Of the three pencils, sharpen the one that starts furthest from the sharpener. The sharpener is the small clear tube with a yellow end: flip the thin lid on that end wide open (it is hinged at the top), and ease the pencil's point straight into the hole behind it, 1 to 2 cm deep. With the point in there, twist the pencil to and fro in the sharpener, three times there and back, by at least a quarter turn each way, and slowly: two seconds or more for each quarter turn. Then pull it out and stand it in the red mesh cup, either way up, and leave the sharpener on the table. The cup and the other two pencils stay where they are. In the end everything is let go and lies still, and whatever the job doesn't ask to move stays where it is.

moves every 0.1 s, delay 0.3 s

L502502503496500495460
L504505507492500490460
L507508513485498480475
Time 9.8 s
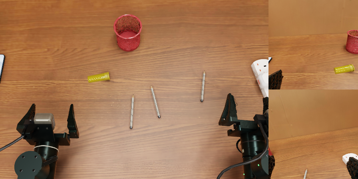C570 R571675309503503600599513496097 L445682305499516599600504500097

L511503518482496472492
L514498523480492467500
L514498525479489464500
L513499527478484464500
L513500527477481465500
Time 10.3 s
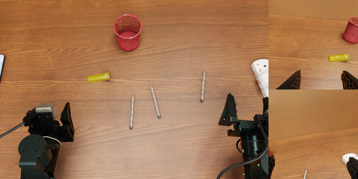C570 R571675309503503600599513496097 L447690308503538593599486503051

L515502528476478467500
L516501529476475469500
L516501530477472472500
L516500531477469474500
L515503531477466477500
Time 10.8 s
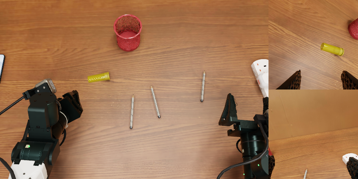C570 R571675309503503600599513496097 L452697317507570571583456535050

L515504532477464480500
L515505532477462484500
L515505532477461487500
L516506533478460491500
L516508533478459494500
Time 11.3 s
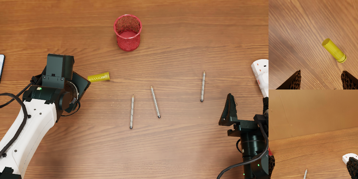C570 R571675309503503600599513496097 L457703326507591540548461579050

L515508530482462498500
L512507527485465500500
L509505521490472501500
L507503518493478502500
L505501511497486502500
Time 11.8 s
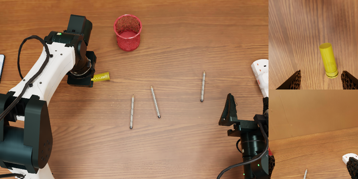C570 R571675309503503600599513496097 L462708336504600507504493600050

L504500509500492501500
L503500505500495501500
L502499505501497501500
L502500504
L502500504
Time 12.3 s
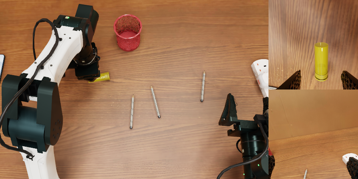C570 R571675309503503600599513496097 L464709340502600499483502598050

L501500504
L500500502
hold
hold
hold
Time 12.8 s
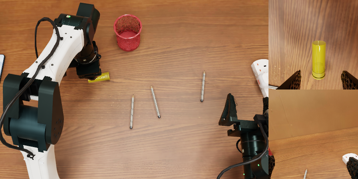C570 R571675309503503600599513496097 L464709341502600500481501598050

hold
L501505500
L502510499
L503518499
L503525497
L502531493497500501500
L500533491496500501500
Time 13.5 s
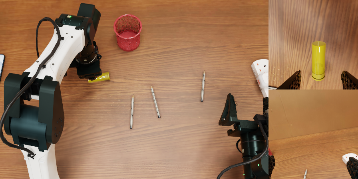C570 R571675309503503600599513496097 L465710343502600501481499598050

L499530491497500500500
L498526491
L498521492
L498517492
L498512493
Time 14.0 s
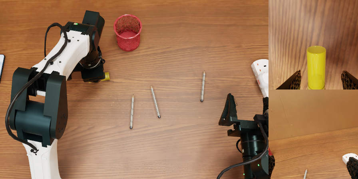C570 R571675309503503600599513496097 L466720342501600500481500598050

L498509492
L499508493
L499507493
L498507493
L498507493
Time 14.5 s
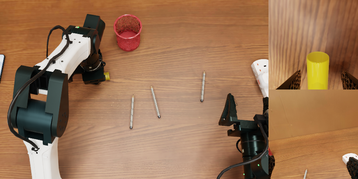C570 R571675309503503600599513496097 L466722342501600500481500598050

L499505495
L500503497
L500501499
hold
hold
hold
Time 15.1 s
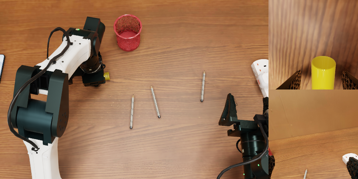C570 R571675309503503600599513496097 L465724341501600499481502598050

R500500500500500500469 L500500500500500500460
R500500500500500500469 L500500500500500500460
R500500500500500500485 L500500500500500500472
L500500500500500500477
L500500500500500500477
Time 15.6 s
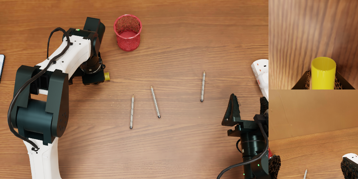C570 R571675309503503600599513496066 L465724340501600499481502598024

L500500500500500500477
R492493502500495506500 L500485500
R483487504500489513500 L501471500
R470484511500480524500 L512454504511502487490
R459478517501473532500 L525439514525503474490
R453487519496469537500 L535435509531507465490
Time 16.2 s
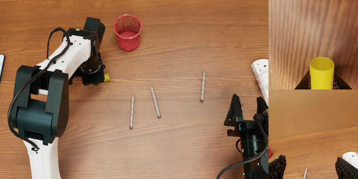C570 R570678310501508600599516498066 L465724338500600494481506598024

R449497518492466538500 L536441502531511462490
R449500513488465538500 L537455496529516463490
R449505509484464537500 L538462491528520465490
R449501508481463535500 L539461490530524468490
R450493510480463534500 L539458489531526470490
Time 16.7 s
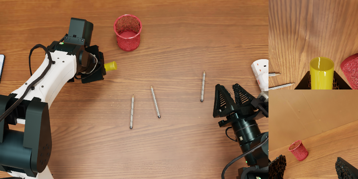C570 R556675317469505595583550525066 L474707344532590530483474595024

R450490510478462531500 L538457489532529473490
R451490509476461529500 L537459488533531475490
R450490507474460526500 L535460487534533478490
R452490505472459523500 L533470484532535482490
R454490504471459519500 L531477482530536486490
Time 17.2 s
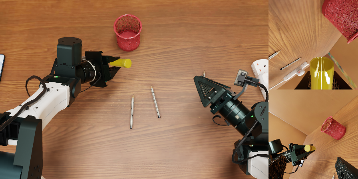C570 R538678324428506569536588530066 L490693345574544551490432573024

R456490503471458516500 L531477482532537488490
R461492500473462512500 L529474485531535490490
R467495497474465509500 L525471489530532492490
R476495495479472505500 L521475489524526495490
R483495495483478503500 L516480490519521497490
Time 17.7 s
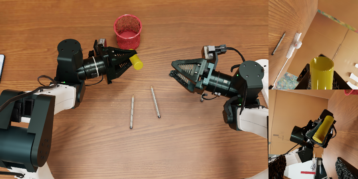C570 R523677330405503530506600507066 L500685344594511531497409542024

R490494495491486501500 L510485492514514498490
R494495496495491501500 L506488495511509498490
R496496497499494501500 L504490497508506499490
R497496499501496501500 L504491499506504499490
R497497499500497500500 L504490500505503499490
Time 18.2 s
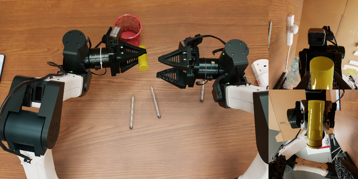C570 R515677330400501502501598483066 L506680341600501507500402520024

R497496500 L504490501505503499490
R498496500502498500500 L503492501504502500490
R499495500504499500500 L502496500503501500490
R499497500503499500500 L501498500
R499498500 L500497500
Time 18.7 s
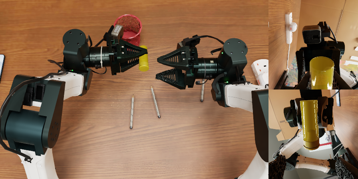C570 R514676330400500499501598480066 L507678341600500504500401517024

R500498500 L500498500
L500498500
L500498500
L500498500
L500498500
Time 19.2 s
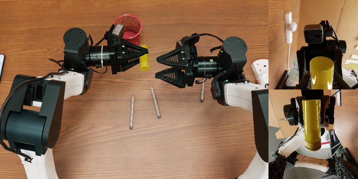C570 R514676329400500498501598483066 L507678341600501504500401516024

L500498500
L500498500
L500498500
L500498500
R495498499 L500498500
R490499499 L500498500
R481499498 L500498500
R476500500
R476501502
R479502504499504500500
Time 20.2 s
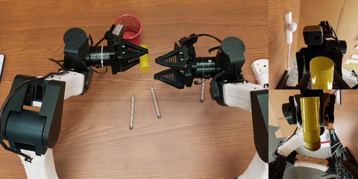C570 R511676328400500495501599484066 L507678341600501504500401516024

R484503505498504500500
R488504506497504500500
R493505507497504500500
R496505506497503500500
R498506506497503500500
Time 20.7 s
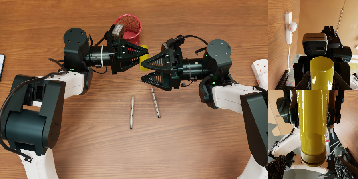C570 R504675326400500494501599486066 L507678341600501504500401516024

R498507505497502500500
R499507505496502500500
R498508505496502500500
R499508504496502499500
R499506502497501499500
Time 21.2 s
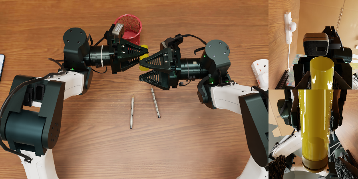C570 R503674327400500496501599487066 L507678341600501504500401515024

R500502501
hold
hold
hold
R500501500500500500460
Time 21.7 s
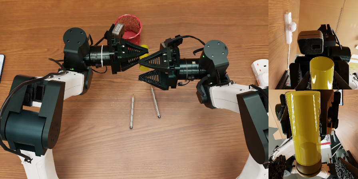C570 R502676328400501497501599483066 L507678341600501504500401515024

R500500500501500500460
R500500500501500500479
R500502499
R500502499
R500502499
R500502499500505499500 L498500501499495500490
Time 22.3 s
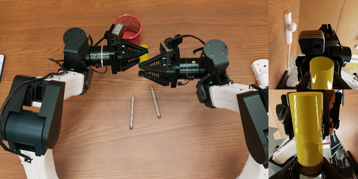C570 R502676328400500497501599483027 L507678341600501504500401515024

R500502499500510499500 L496500502499490501490
R499501499500519497500 L492500501499482502490
R499499499500526497500 L490497502500476503490
R499498501501530496500 L488496504501472504490
R500500504501533496500 L488497506501470504490
R502501506501534495500 L489499506500469504490
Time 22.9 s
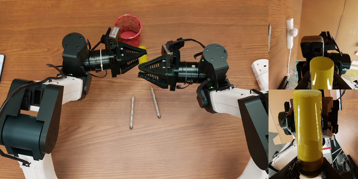C570 R502676327400503507501598482027 L506679341599502515500401516024

R503503506500534495500 L490501506499469504490
R504503506500534495500 L490500503499469504490
R504504504500533495500 L490501501499469504490
R505504503500533495500 L491501498499470504490
R506504502499533495500 L492501497499471504490
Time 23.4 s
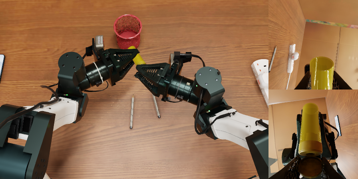C570 R500675328413508549501599484027 L499678341583508555501401514024

R506504501499532495500 L493501495499471503490
R506504500499532495500 L493501493499472503490
R506504499499528497500 L494501492499475502490
R505501500499525498500 L494499493500477501490
R503500501499518499500 L494498496500482500490
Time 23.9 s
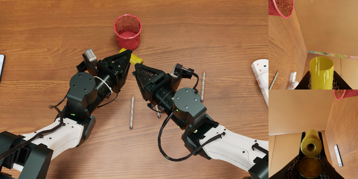C570 R500676329438513577502599485027 L495678340556513582502401514024

R501501501499514500500 L494500497499485499490
R500502500499508501500 L495501498499491499490
R500502500498504501500 L496502499499495498490
R500502500 L497502500499497498490
R499502500 L498502499
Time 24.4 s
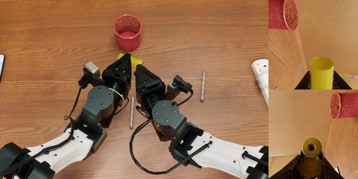C570 R501676329464514592504599486027 L494677338533514593504401514024

R499502499 L499502499
R499502499
R499502499
hold
hold
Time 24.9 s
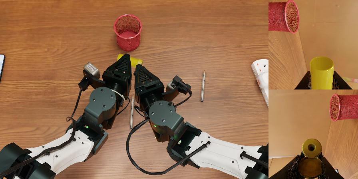C570 R501676329464515592504599485027 L494677338531515594503401514024

hold
R500500499500500502526
R500500499500500501526
R501500498501500500514
R502499496 L500503501
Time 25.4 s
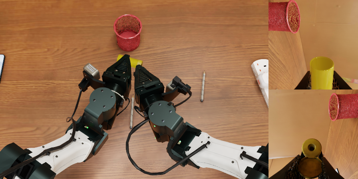C570 R501677329464516592502599484039 L494677337531514594500401515024

R511498486 L500503501
R520497476501500498500 L499503501
R537503474502501484500 L500503501
R550513477502502470500 L498502501
R554524487503501459500 L499501501
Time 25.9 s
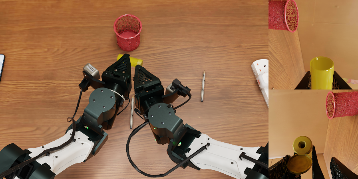C570 R501678326463517591503598482052 L494677337531514594499401515024

R553524496504500454500
R552527501502498451500
R551529501500496449500
R549529501497493449500
R548529500495491450500
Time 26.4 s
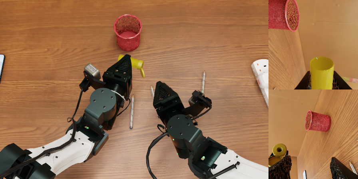C570 R519688319473534590541589479053 L495677337532514594501401515024

R548530500492489451500
R549532500489488451500
R544531500487488456500
R540531498485488460500
R530522499488489470500
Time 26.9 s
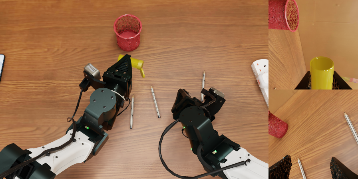C570 R539703320495553584585546476053 L494677337532514594501401515024

R523514501491490477500
R513505502496492486500
R507500503498494491500
R503498503500496495500
R503497503501498496500
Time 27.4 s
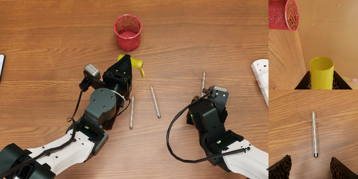C570 R552714319511566574598505481053 L494677337532514594501401514024

R503497503501499497500
R503496503501499497500
R503496503
R502496503
R501496503
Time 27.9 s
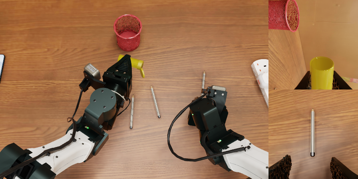C570 R553715318511567573599500485053 L494677337532514594501401515024

R500496502
R500496502
R500496502
R500497502
R500500506502501501481
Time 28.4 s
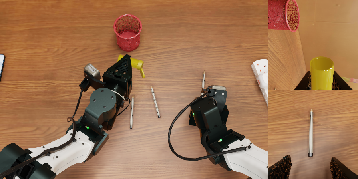C570 R553715319512567573599498486053 L494677337532514594501401515024

R500502509502501501481
R502510512500501500491
R503518513
R502521515497500499500
R500522514497498499500
R499522511497498500500
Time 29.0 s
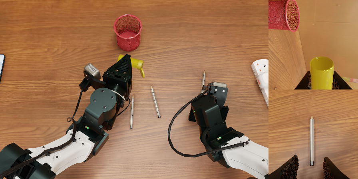C570 R554715323513564576599500484034 L494677337532514594501401515024

R499522507496497500500
R498519503496497500500
R498516501497497501500
R497511499497498501500
R497510498497498501500
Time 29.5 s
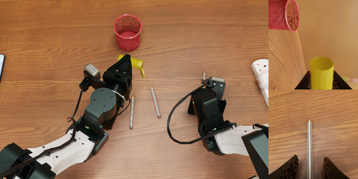C570 R555722329515564575598498482034 L494677337532514594501401515024

R497508497497498500500
R497509496497498500500
R497508497497498500500
R497508497497498501500
R497506497498498501500
R498504498
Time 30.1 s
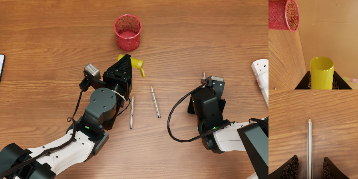C570 R555723330514564575599499483034 L494677337532514594501401515024

R499503499
R500502499
hold
hold
R501500499500500500466
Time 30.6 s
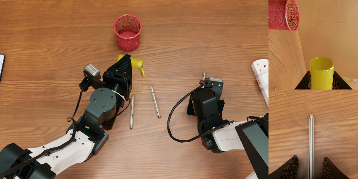C570 R554724329512566574599499485034 L494677337532514594501401515024

R501500499499501500466
R501501498499501500489
R501500499500501500494
R501500499500501500494
R501500499500500499494
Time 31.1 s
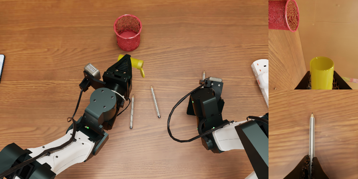C570 R554724329512566574599499485007 L494677337532514594501401515024

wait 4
R501488499
R501477499
R497466500495495499494
R491458506493489498494
R485452513491481500494
R481454514488475501494
R477457510484469503494
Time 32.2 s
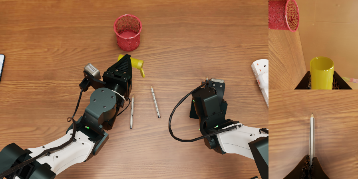C570 R556720324515575565599491488007 L494677337532514594501401515024

R473457508482465506494
R470455508482461511494
R468455508482458516494
R466459505482456523494
R464462503483456528494
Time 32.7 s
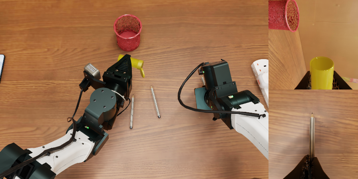C570 R554707323501591542598491517007 L494677337532514594501401515024

R462459504490459536494
R461456504495462542494
R460453504500467548494
R459452505505472552494
R456456510510479549494
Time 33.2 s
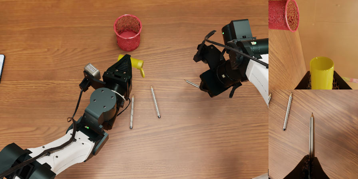C570 R547692321466594501579528555007 L494677337532514594501401515024

R454459513512486545494
R458468515511492532494
R464477515508497522494
R473484511505498514494
R482488508502500510494
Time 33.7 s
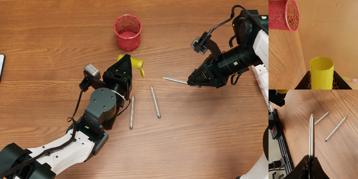C570 R534679321424563483535562571007 L494677337532514594501401515024

R490491507501501507494
R492492506501501506494
R492493505500501505494
R492493505500501505494
R493494504500500505494
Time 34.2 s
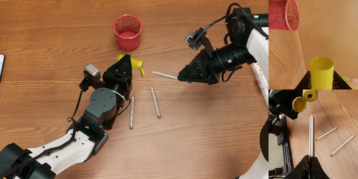C570 R529677322420558483529561574007 L494677337532514594501401515024

R496496503500500503494
R498498502
hold
hold
hold
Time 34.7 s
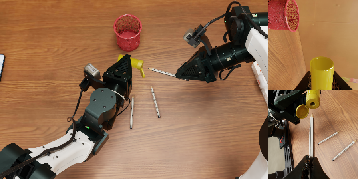C570 R527675323417554484526562573007 L494677337532514594501401515024

hold
R499501499500501500494
R497501499500502500494
R496501498499503500494
R495500495498504500494
R496499493497504500494
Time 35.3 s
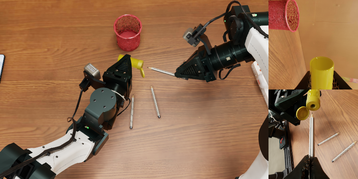C570 R527675324417554485526562574007 L494677337532514594501401515024

R497496491498504500494
R499493491
R500492491
R501493492
R501495492
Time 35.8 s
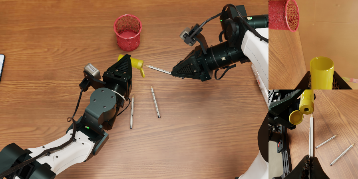C570 R525677325417554487530563572007 L494677337532514594501401515024

R501495494
R500497497
hold
hold
hold
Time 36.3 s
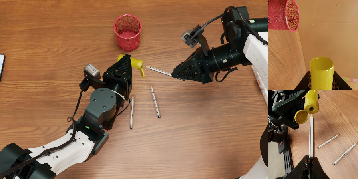C570 R525675324417554488530562572007 L494677337532514594501401515024

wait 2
L501500499
L503500499500501500490
L504500497
L506500496500502500490
L508500496
L509500495500503500490
L510500494500503500490
L511500494500504500490
L511500494500504500490
L510500494500503500490
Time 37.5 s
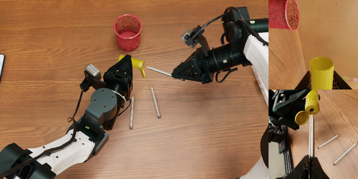C570 R525675324417554488530562572007 L495677337532514594501401515024

L509500495
L507500496
R498499501500499500494 L505500497
R497499501500498500494 L505500497
R496498503500497500494 L505500497
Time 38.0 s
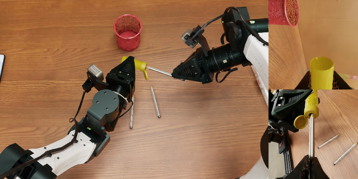C570 R525675324417554488530562572007 L497677336534514593502401515024

R496498507 L504500497
R496498508 L503500498
R496499508 L502501498
R497500507 L502501498
R497500507 L501501499
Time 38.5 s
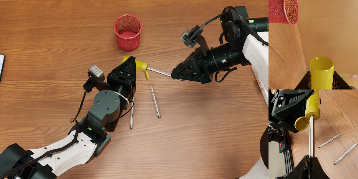C570 R524675323417555487530562572007 L498677336534514593501401514024

R497500507
R497500506
R497499505
R498499503 L502501499
R499499503 L502501499
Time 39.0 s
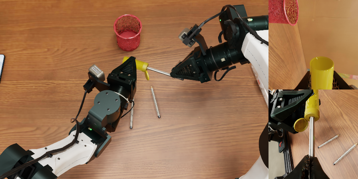C570 R524675324418555487530562572007 L498677336534514593501401514024

R499499502 L503501498
R499499502 L503501498
L503501498
L503501498
L503501498
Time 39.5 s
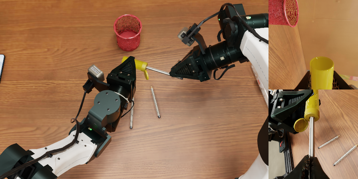C570 R523675324417554486528563573007 L497677336533514593501401514024

R500499501507500498494 L503501498
R500499501514499495494 L503501498
R501499499519499493494 L504501498
R504498495521500490494 L508501496499505500490
R505498494522501489494 L509501495499505500490
R505498494522501489494 L509501495499505500490
R504498494521502489494 L508501495500505500490
R504498495521502489494 L507500496500504500490
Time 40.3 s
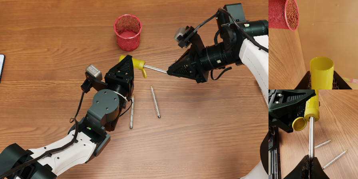C570 R522676326420560495528545585006 L496677337531514594501401514024

R503498495521502489494 L507501496500503500490
R503498495521502490494 L506500496500503500490
R503499495522502490494 L506501496500503500490
R503499496522501490494 L506501496500503500490
R504499496522501489494 L506501496
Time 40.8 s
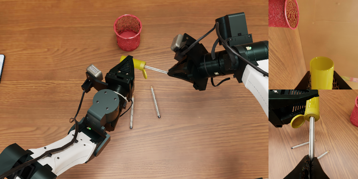C570 R522676325428567516531511595006 L496677336532514594501401515024

R503500496523501489494 L505501497
R503500496524501489494 L505501497
R503500497524501489494 L505501497
R503500497523500489494 L505501497
R503501497523500489494 L505501497
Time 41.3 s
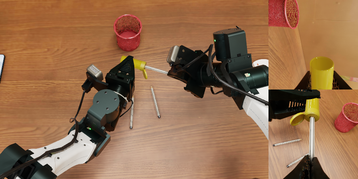C570 R522676325434567533530483594007 L496677336532514594501401515024

R503501497524500489494 L505501497
R503501496524501489494 L505501497
R503501496524501488494 L505501497
R503501497523501488494 L505501497
R504502497523501489494 L505501497
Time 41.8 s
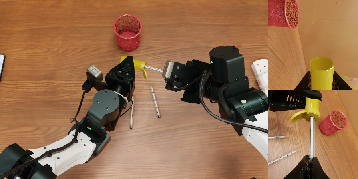C570 R522676325440560552525452584007 L496677336532514594501401515024

R504502497523501489494 L505501497
R504503496523501489494 L506501497500503500490
R504502497523501489494 L506501497500503500490
R504502497523501489494 L506501496500503500490
R504503496523501488494 L506501496500504500490
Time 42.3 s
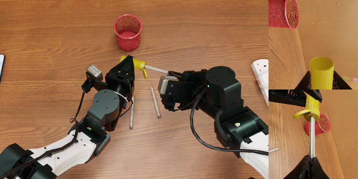C570 R522676325445546570516424563007 L496677336531514594501401514024

R505502496516502491494 L507501496500504500490
R505502496508502494494 L507501496500504500490
R505502496503502496494 L507501496500504500490
R505503496502502498494 L507501496500504500490
R505503497502503499494 L507501496500504500490
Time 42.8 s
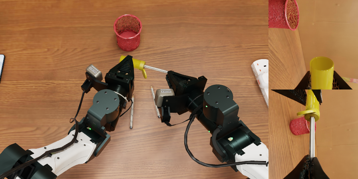C570 R522676325447533578507410542007 L496677336531514594501401514024

R505503496501503499494 L507501496500504500490
R504503496501503499494 L507501496500504500490
R504503497501503499494 L507501496500504500490
R505503497 L507501496500504500490
R505503497 L506501496500504500490
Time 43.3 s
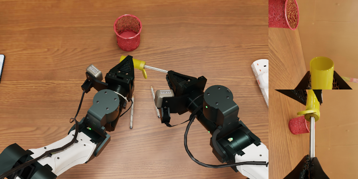C570 R522676325448533579506409541007 L496677336531514594502401514024

R505503496 L506501496500504500490
R505503496 L507501496500504500490
R504503496 L506501496500504500490
R504503497494503503494 L506501496500504500490
R505503497487503505494 L506501496500503500490
R504500498481503508494 L506499497500503499490
R503497499480504511494 L505495499
R502496500479504512494 L504494499
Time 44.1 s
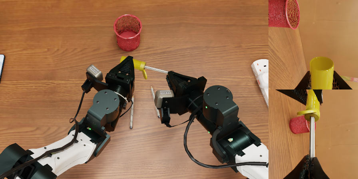C570 R522677324448535578505410544007 L496678336532515593502401515024

R501496501478504513494 L502494500
R500496502478504513494 L501494500
R499496501478504513494 L501495500
R499497501478504513494 L501495501
R499497501478504513494 L501496501
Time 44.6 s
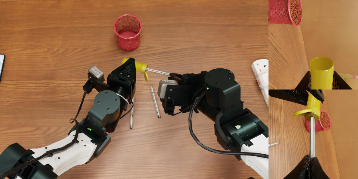C570 R523677324446554565513430570007 L497679335534516593503401516024

R499498501478504513494 L500497500
R498497501478504512494 L500497501
R498497501478504512494 L500497501
R498497501478504512494 L500497501
R498497501478504512494 L500497501
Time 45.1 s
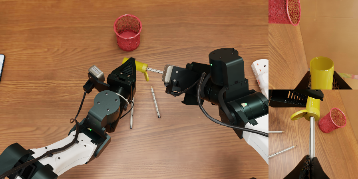C570 R524676324442564550522453586007 L498678335534515593503401515024

R498497502478504512494 L500498501
R498497502478504512494 L500497501
R498497502478503511494 L500498501
R498497502478503511494 L500498501
R498496502479503511494 L499498501
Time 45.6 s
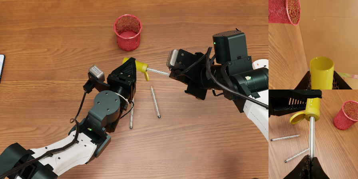C570 R524676324436570531528484595007 L498678335535515593503401515024

R498496502479504511494 L499498501
R498496502479504511494 L499498501
R498496503479503511494 L499498501
R498496503479503511494 L499498501
R497496503479503511494 L499498501
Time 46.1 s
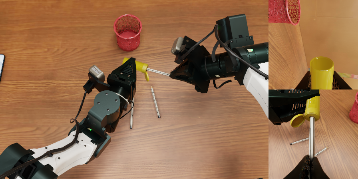C570 R524676324428569509531520593007 L498678335535515593502401515024

R497496503479503511494 L499498501
R497496503479503511494 L499498501
R497496503480503511494
R497496503487502509494
R497496503494501506494
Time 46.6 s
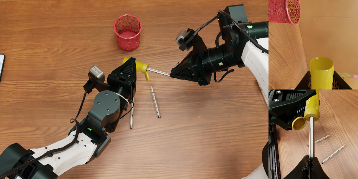C570 R524676324421561490530552580007 L498678335535515593502401515024

R498496503499501504494
R498496502500501503494
R498497502500501503494
R498497501
R499498501
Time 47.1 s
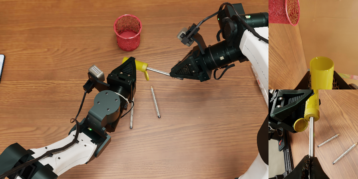C570 R524675324418556485529562573007 L498678336534515593502401515024

R499498501
R499498501
R499498501
R499498501
R499498501
R499499501
R499499501
R499499501
R499499501
R499498501507500499494
R499498501514500496494
R499499499520500494494 L501502499
R502499495521500491494 L505503496499503501490
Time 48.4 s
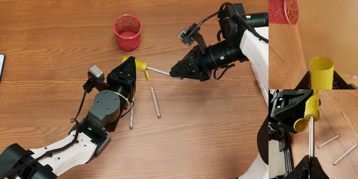C570 R523675324418555485528562573006 L497677336534514593501401514024

R503499494520501489494 L506504495499504501490
R503501494519501488494 L506506495498504501490
R503502494520502488494 L506508495498504501490
R503503494520502488494 L506508495498504502490
R503503493520502487494 L506508495498504502490
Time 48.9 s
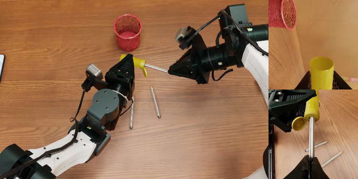C570 R522674326421561501529535589006 L496676337531512594500401513024

R503503494520502487494 L506508495498504502490
R503504494520502488494 L506508495498504502490
R503505494521501488494 L506509495498504502490
R503505494521501488494 L506509495498504502490
R503505494522501487494 L506509495498504502490
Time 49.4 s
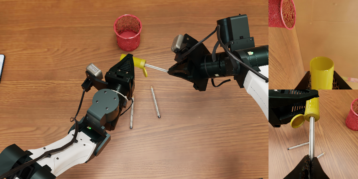C570 R522674325427566519531507595006 L496675337531512594500401513024

R503505494522501487494 L506509495498504502490
R503506495522501487494 L506509495498504502490
R504506495522501487494 L506509495498504502490
R504506495522501487494 L506509495498504502490
R504507495522500487494 L506509495498504502490
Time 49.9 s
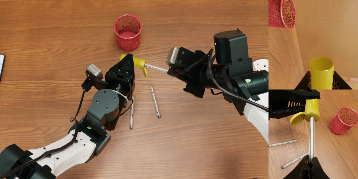C570 R522674325434565538530476592007 L496675337532512594500401513024

R504507495522500488494 L506509495498504502490
R503507495522500488494 L506509495498504502490
R503507494522501487494 L506509495498504502490
R503507494522501487494 L506509495498504502490
R504508495522501487494 L506509495498504502490
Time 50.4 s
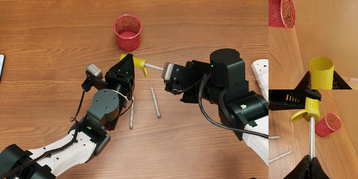C570 R522674325440557556524446580007 L496675337532512594500401513024

R504508495522501488494 L506509495498504502490
R504508495521501488494 L506509495498504502490
R504508495521501487494 L507509494498504502490
R504508495521501487494 L507509494498504502490
R505508495514502490494 L507509494498505502490
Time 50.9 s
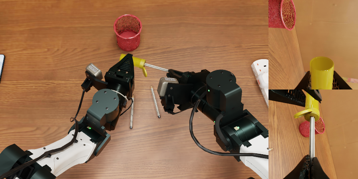C570 R522675325445543572516421559007 L496675337531512594500401513024

R505508494507502493494 L507509494498505502490
R505508495502502495494 L507509494497505502490
R505509495501502496494 L507509494497505502490
R504509495500502497494 L507509494498505502490
R505509495500502498494 L507509494498505502490
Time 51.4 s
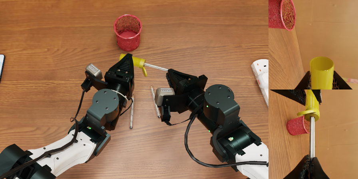C570 R522675325447531579508409541007 L496675337531512594500401513024

R505509495500502498494 L507509495498505502490
R504509495499502498494 L507509495498505502490
R504509495499502498494 L507509495498504502490
R504509495499503498494 L507509495498504502490
R504508495499503498494 L507509495498504502490
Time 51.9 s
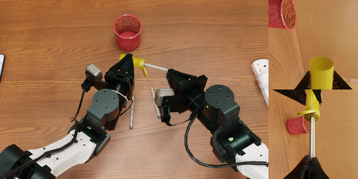C570 R522675325447531579507409540007 L496675337531512594500401513024

R505509495499503498494 L507509495498504502490
R505508495 L507509495498504502490
R504509495 L507509495498504502490
R505508495492502501494 L507509495498504502490
R505508495485503504494 L507509495498504502490
R504507496480503507494 L506508495498504502490
R502506497478503509494 L504507496498503502490
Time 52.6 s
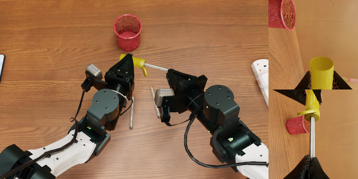C570 R522675325448531579507409540007 L496675337531513594500401513024

R502506497476503510494 L504507496499503501490
R500505498476503511494 L502506497
R500505499476503512494 L501506497
R499506499476503512494 L501506497
R499506498475503512494 L501506497
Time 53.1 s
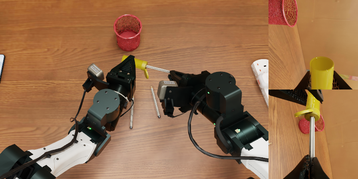C570 R523675324447547571512422561007 L497676336533514593501401514024

R499505498476503511494 L501506497
R499505498476503511494 L501506497
R499505498476503511494 L501506498
R498505498476503511494 L501506498
R498504498476503511494 L500506498
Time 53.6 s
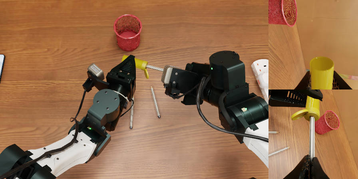C570 R523674324442561553522449583007 L497676336534513593501401514024

R498504498476503510494 L500506498
R498504499476503510494 L500506498
R498503499476503510494 L500506498
R498503499476503510494 L500506498
R498503499477503509494 L500506498
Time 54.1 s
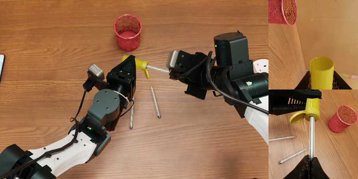C570 R524674324435568534528480594007 L498676336534513593501401514024

R498503499477503509494 L500506498
R498503499477503509494 L500506498
R498503499477503509494 L500506498
R498503500477503509494 L500506498
R498502500477503509494 L500506498
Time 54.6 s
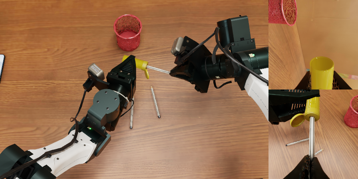C570 R524674324428568514531513594007 L498676336534513593501401514024

R498502500477503509494 L500506498
R498502500477502509494 L500506498
R498502500477502509494 L500506498
R497503501478502509494 L499507498
R497503501486501506494 L499506498
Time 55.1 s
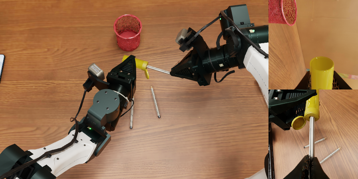C570 R524674324422563497530542586007 L498676336534513593501401514024

R497502501494500504494 L499507498
R498502500 L500507498
R499502500 L501507498
R499502500 L501507497
R499503500 L501508497
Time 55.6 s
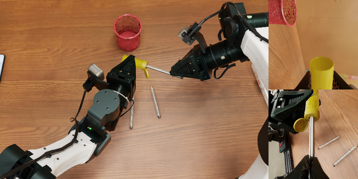C570 R523674325417554486528562573006 L497676336534513593501401514024

R499503500 L501508497
R499503500 L501508497
R499503500 L500508497
R499503500 L500508497
R499503500 L501508497
R499503500 L501508498
R499503500 L500508497
R499503499506500497494 L500508497
R499502499513499494494 L500508497
R499502498518499492494 L501508497
R502502495520500489494 L504508496498503502490
R502502494520501488494 L505509495497503502490
R502503494520501488494 L505509495497503502490
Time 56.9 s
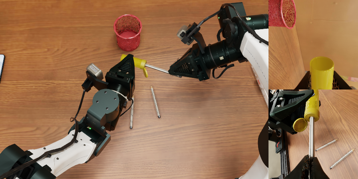C570 R523674325417555490527556579006 L496675337532512594500401513024

R502503494520502488494 L505509495498503502490
R502503494520502488494 L505509495498504502490
R502503494520502487494 L505509495497504502490
R502504494520502487494 L505509495497504502490
R502504494520502488494 L505509495497504502490
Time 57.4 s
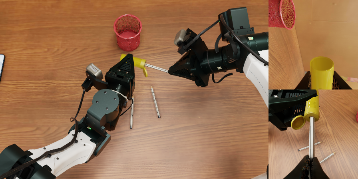C570 R522674325424564509530522593006 L496675337531512594500401513024

R503504494521501488494 L505509495498503502490
R503505494521501488494 L505509495498503502490
R503505495522501488494 L505509495497503502490
R502505495522500487494 L505509496497503502490
R503505495522500487494 L505509496498503502490
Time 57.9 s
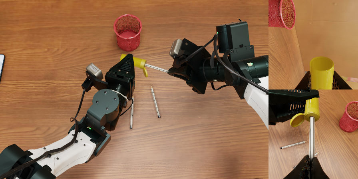C570 R522674325430566526531495595006 L496675337532512594500401513024

R503505495522500487494 L505508496498503502490
R503506495523501488494 L505509496498503502490
R503506495523501488494 L505509496498503502490
R503506495522501488494 L505509496498503502490
R503506495522500487494 L505509496498503502490
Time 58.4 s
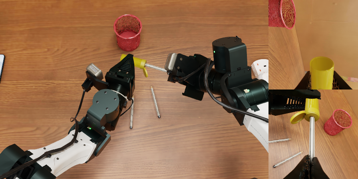C570 R522674325437563546528463589007 L496675337532512594500401513024

R503506495522500487494 L505509496498503502490
R503507495522500487494 L505509496498503502490
R503507495522501488494 L505509496498503502490
R503508495522501488494 L505509495498504502490
R503508495522501488494 L505509495498504502490
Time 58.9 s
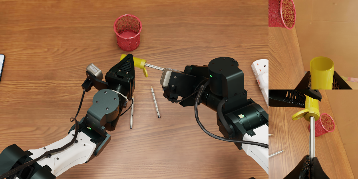C570 R522675325443552563521435573007 L496675337531512594500401513024

R503508495521501487494 L506509495497504502490
R504508495521501487494 L506509495497504502490
R504507494514501490494 L507509495498505502490
R504508494507501493494 L507509495498505502490
R504507495502502495494 L506509495498505502490
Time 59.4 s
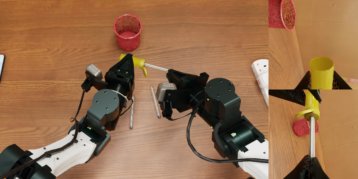C570 R522675325447536577512414549007 L496675337530512594500401513024

R504508495501502496494 L506509495498504502490
R503508495500502497494 L506509495498504502490
R503508495 L506509495498504502490
R504508495 L506509495498504502490
R504508495 L506509495498504502490
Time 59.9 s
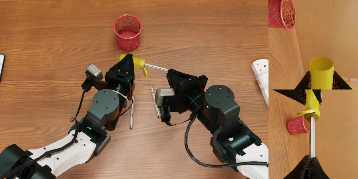C570 R522675325448531579507409540007 L496675337531512594500401513024

R503508495 L506509495498504502490
R503508495 L506509495498504502490
R503508495 L506509495498504502490
R503508495 L506509495498504502490
R503508495 L506509495498504502490
R503508495492502501494 L506509495498504502490
R503508495485502504494 L506509495497504502490
R503506496480502507494 L505508496498504502490
R501505497478502509494 L504506496499503501490
R501503497478503511494 L503505497
R500503498477503511494 L502505497
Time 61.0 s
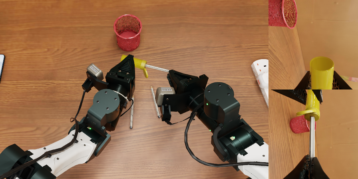C570 R523675325449537577507412547007 L497676336532514594501401514024

R499504498476503512494 L501505497
R499504499476503512494 L501505498
R498504498476503512494 L501505498
R498504498476503512494 L501505498
R498504498476503512494 L500505498
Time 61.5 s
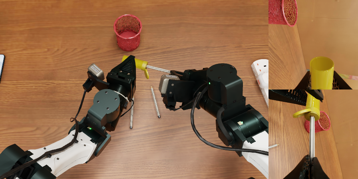C570 R523675324446553565516431570007 L497676336534514593501401514024

R498503498476503511494 L500505498
R498503498476503511494 L500505498
R498503498476503511494 L500505498
R498503499476503511494 L500505498
R498502499477503511494 L500505498
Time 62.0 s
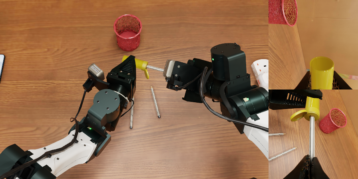C570 R524675324441565548524458587007 L497676336534514593501401514024

R498502499477503510494 L500505498
R498502499477503510494 L500505498
R497502499477503510494 L500505498
R497501500477503510494 L499505498
R497501500477503510494 L499505498
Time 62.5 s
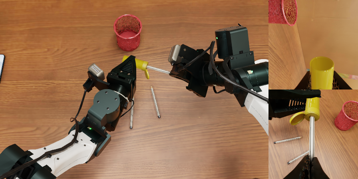C570 R524675324434569528530490595007 L498676336534514593501401514024

R498501500477503510494 L499505498
R497501500478502510494 L499505498
R497501500478502509494 L499505498
R497500500478502509494 L499505498
R497500500478502509494 L499505498
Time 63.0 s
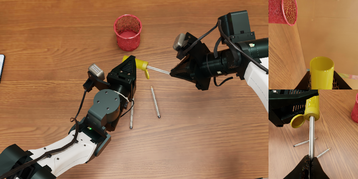C570 R524675324426567508531523592006 L498676336534514593501401514024

R497501500478502510494 L499505498
R497501501478502510494 L499506498
R497501501486501507494 L499505498
R497501501494501504494 L499506498
R498500501 L500506498
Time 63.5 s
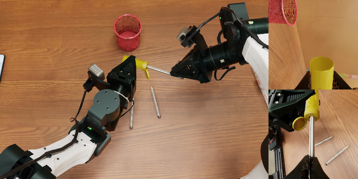C570 R524674324419557488529558576006 L498676336534514593501401514024

L500506498
L500506498
L500507498
L500506498
L500507498
L500507498
L500507498
L500507498
L500507498
L500507498
R502501498 L500507498
R506501497 L500507498
R512501494 L497507499
R517501492 L494507501
R520501491 L484509505498499502490
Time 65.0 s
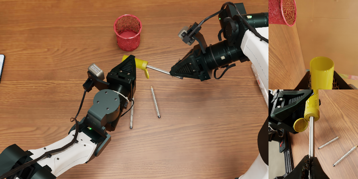C570 R524674324417554486528562573006 L498676336534513593501401513024

R522502490 L473509509498496502490
R514502498496502496494 L460510515498493503490
R505504506490506492494 L449512518498490504490
R495505516480512485494 L442519520493486508490
R489508522472518479494 L441526518487485512490
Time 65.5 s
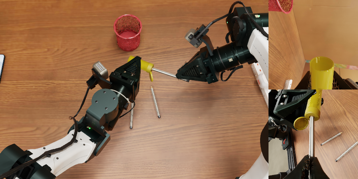C570 R528673322416552484526564572006 L501675335545512588500401513024

R485512523466523476494 L444527518484484515490
R486516523464528474494 L448518521486483515490
R489517524465533473494 L452510523487484515490
R490517525466536473494 L452510523487483516490
R490516526468540474494 L451512523486483517490
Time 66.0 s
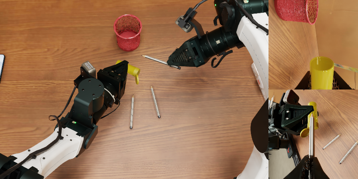C570 R520671331421559484543572554006 L492686336545534583510406533024

R490516528469543476494 L451514522485484519490
R491516529471546478494 L450520523483484520490
R492516530472548480494 L449526522481485522490
R492516530474551482494 L448529521479486523490
R492516532475553484494 L448529520479487523490
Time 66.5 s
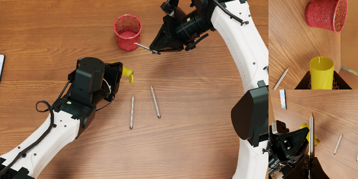C570 R508671344432573492573568500007 L487693337537565567525424560024

R493516532477555487494 L448530520478488523490
R493516534478556490494 L447531519477490524490
R494515534479557493494 L446532518476491523490
R494515535480559496494 L446532518476493523490
R497514532482555498494 L447530516479494522490
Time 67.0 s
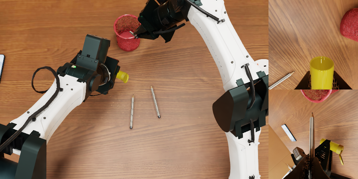C570 R498672354438579505566555450007 L482703338525589539535454582024

R500514528484551499494 L449528515482495521490
R505513524488542498494 L451522512487495519490
R508512520491534497494 L452518511491495517490
R512511515494524496494 L454513509495495516490
R514511512497517494494 L455510508498495515490
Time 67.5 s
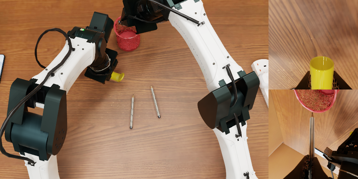C570 R489674365444580523520540411007 L477713341514599504539491591024

R515511510499512493494 L456509506499495515490
R514511509500510493494 L456509505499495515490
R514511508500508493494 L456509505499495515490
R514512507500508492494 L456509505499495515490
R513512505500506492494 L461508505499495515490
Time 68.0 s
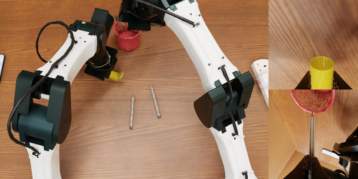C570 R488674367446580527506535407007 L477714342513599500540495592024

R511511504499505493494 L470505504501497514490
R509510502499503495494 L479502504502499512490
R505506502500502497494 L484500503502500510490
R503501501 L487500503502500508490
R501498501 L490500502501500506490
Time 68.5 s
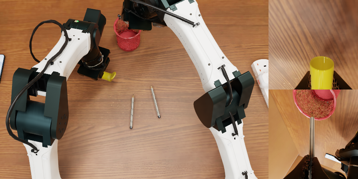C570 R491676369451582530503535407007 L470716342508600497536500593024

R500496500 L493500501501500504490
R500495499 L496500501
R500495500
R500495499
R500494499
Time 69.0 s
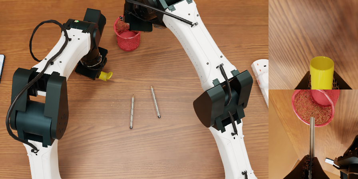C570 R492678369454584530502535406007 L466716342500600499536501593024

R500495499
R500495499
R500495499
R500494500
R500493500
R500499502500500500494 L501502499
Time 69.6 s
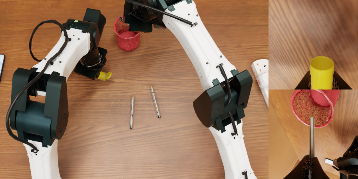C570 R492679369454584530502535406007 L466716343499600499536501593024

R500505504 L501504499
R500515508499501499494 L501507498
R499528511498501498494 L501510498
R499539512496501496494 L500513496
R499550513495501495494 L500517494
R500557513493501495494 L500518493497500500490
R502556512494502495494 L500519492496500500490
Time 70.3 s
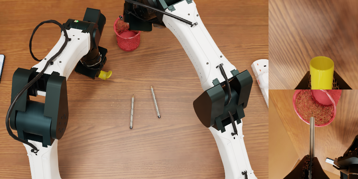C570 R491679371454583531502536407007 L466717344500600501536499593024

R502549511495502495494 L499517492497500500490
R503545510496502495494 L499516493
R504542508495501496494 L499513493
R504537507496501496494 L500512493497500500490
R503528506497501497494 L500511492497500500490
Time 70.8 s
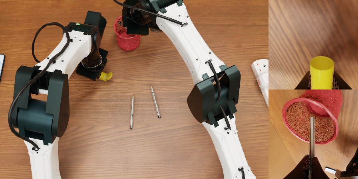C570 R490691373457586528503532405007 L466720344500600501536499593024

R504521506 L500510493
R503518506 L500509493
R504520504498501498494 L500508493
R504523503497501498494 L500508493
R505524502496501498494 L500508493
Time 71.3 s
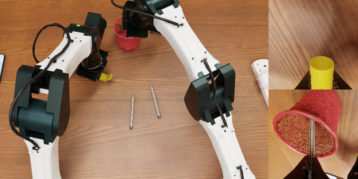C570 R490696374459587526503530405007 L466722344500600500536500593024

R505522501496501498494 L500507494
R504517501497501498494 L501504496
R501507500 L501502498
R499498500
R499495500
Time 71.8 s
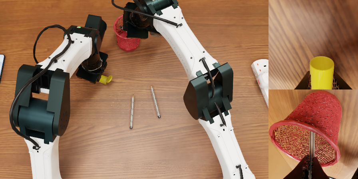C570 R491701375460588525503528404007 L466724342499600499536502593024

R498495500
R499496500
R499495500
R499496500
R499496500
R499496500
R499496500
R499496500
R500496500501500500514 L500500500500500500524
R500496500501500500512 L500500500500500500524
R500496500501500500509 L500499500500500500518
R500496500
R500497500
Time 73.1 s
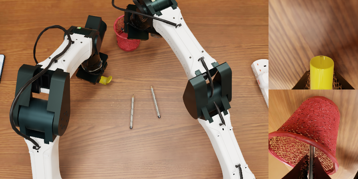C570 R492703375461589524502527404013 L466724342499600498536502593037

R500497500
R500491499501500501500 L500495500
R499484498 L500491500
R499472495502499503500 L501480502
R498462493504499504500 L501470503
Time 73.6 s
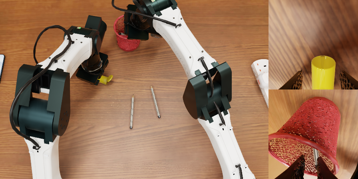C570 R492703375461589524502527404018 L466724342499600498536502593046

R498452492505498505500 L502460509504500499500
R498451490505498505500 L503454512506500498500
R497463490503498504500 L503455512507500498500
R497476490500498503500 L503458513508500498500
R496491491498498502500 L503467512507500498500
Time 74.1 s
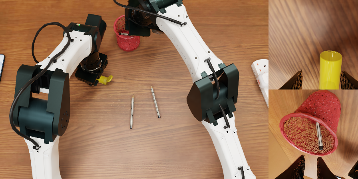C570 R492690374459586530501533406018 L465720339498600492536508593046

R495496495499498502500 L503474510506500498500
R494496497500498503500 L502478509506500498500
R494496497500498502500 L502479509506500498500
R495496497 L502479508506500498500
R495496497 L502479508506500498500
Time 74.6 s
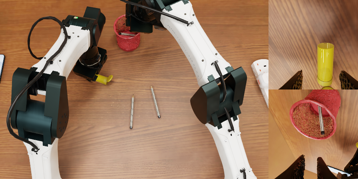C570 R493685372458586530501533406018 L465714340498600494536507593046

R495495497 L502481508505500499500
R496495498 L501487505504500499500
R496496499 L500495502
R498496500
R499497500 L499503499
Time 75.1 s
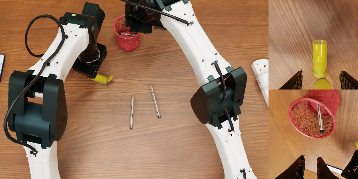C570 R492685372457585529502533406018 L466710342500600498536502593046

L499503499
R500503500 L499503498
R500503500 L499503498
R501503500 L499503498
R500503500 L499503498
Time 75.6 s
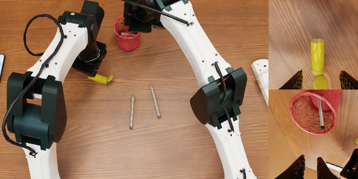C570 R492683372456585529502534406018 L466708343500600500536500593046

R500503500 L499503498
R500503500 L499503498
R501502500 L499503498
R500503500 L500502499
R500502500
R501502500
R501502500
R501502500
R500502500
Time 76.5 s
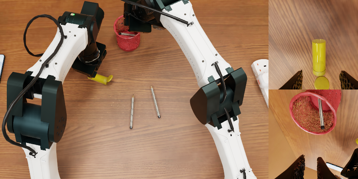C570 R492683372456585529502534406018 L466709342500600499536501593046

R500502500
R500502500
R500502500
R501502500
R500502500
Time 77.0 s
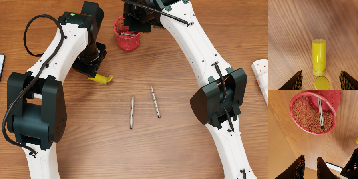C570 R492683372456585529502534406018 L466709342500600499536501593046

R500502500
R500502500
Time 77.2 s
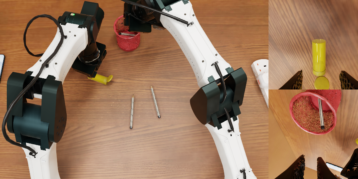C570 R492683372456585529502534406018 L466709342500600499536501593046

done
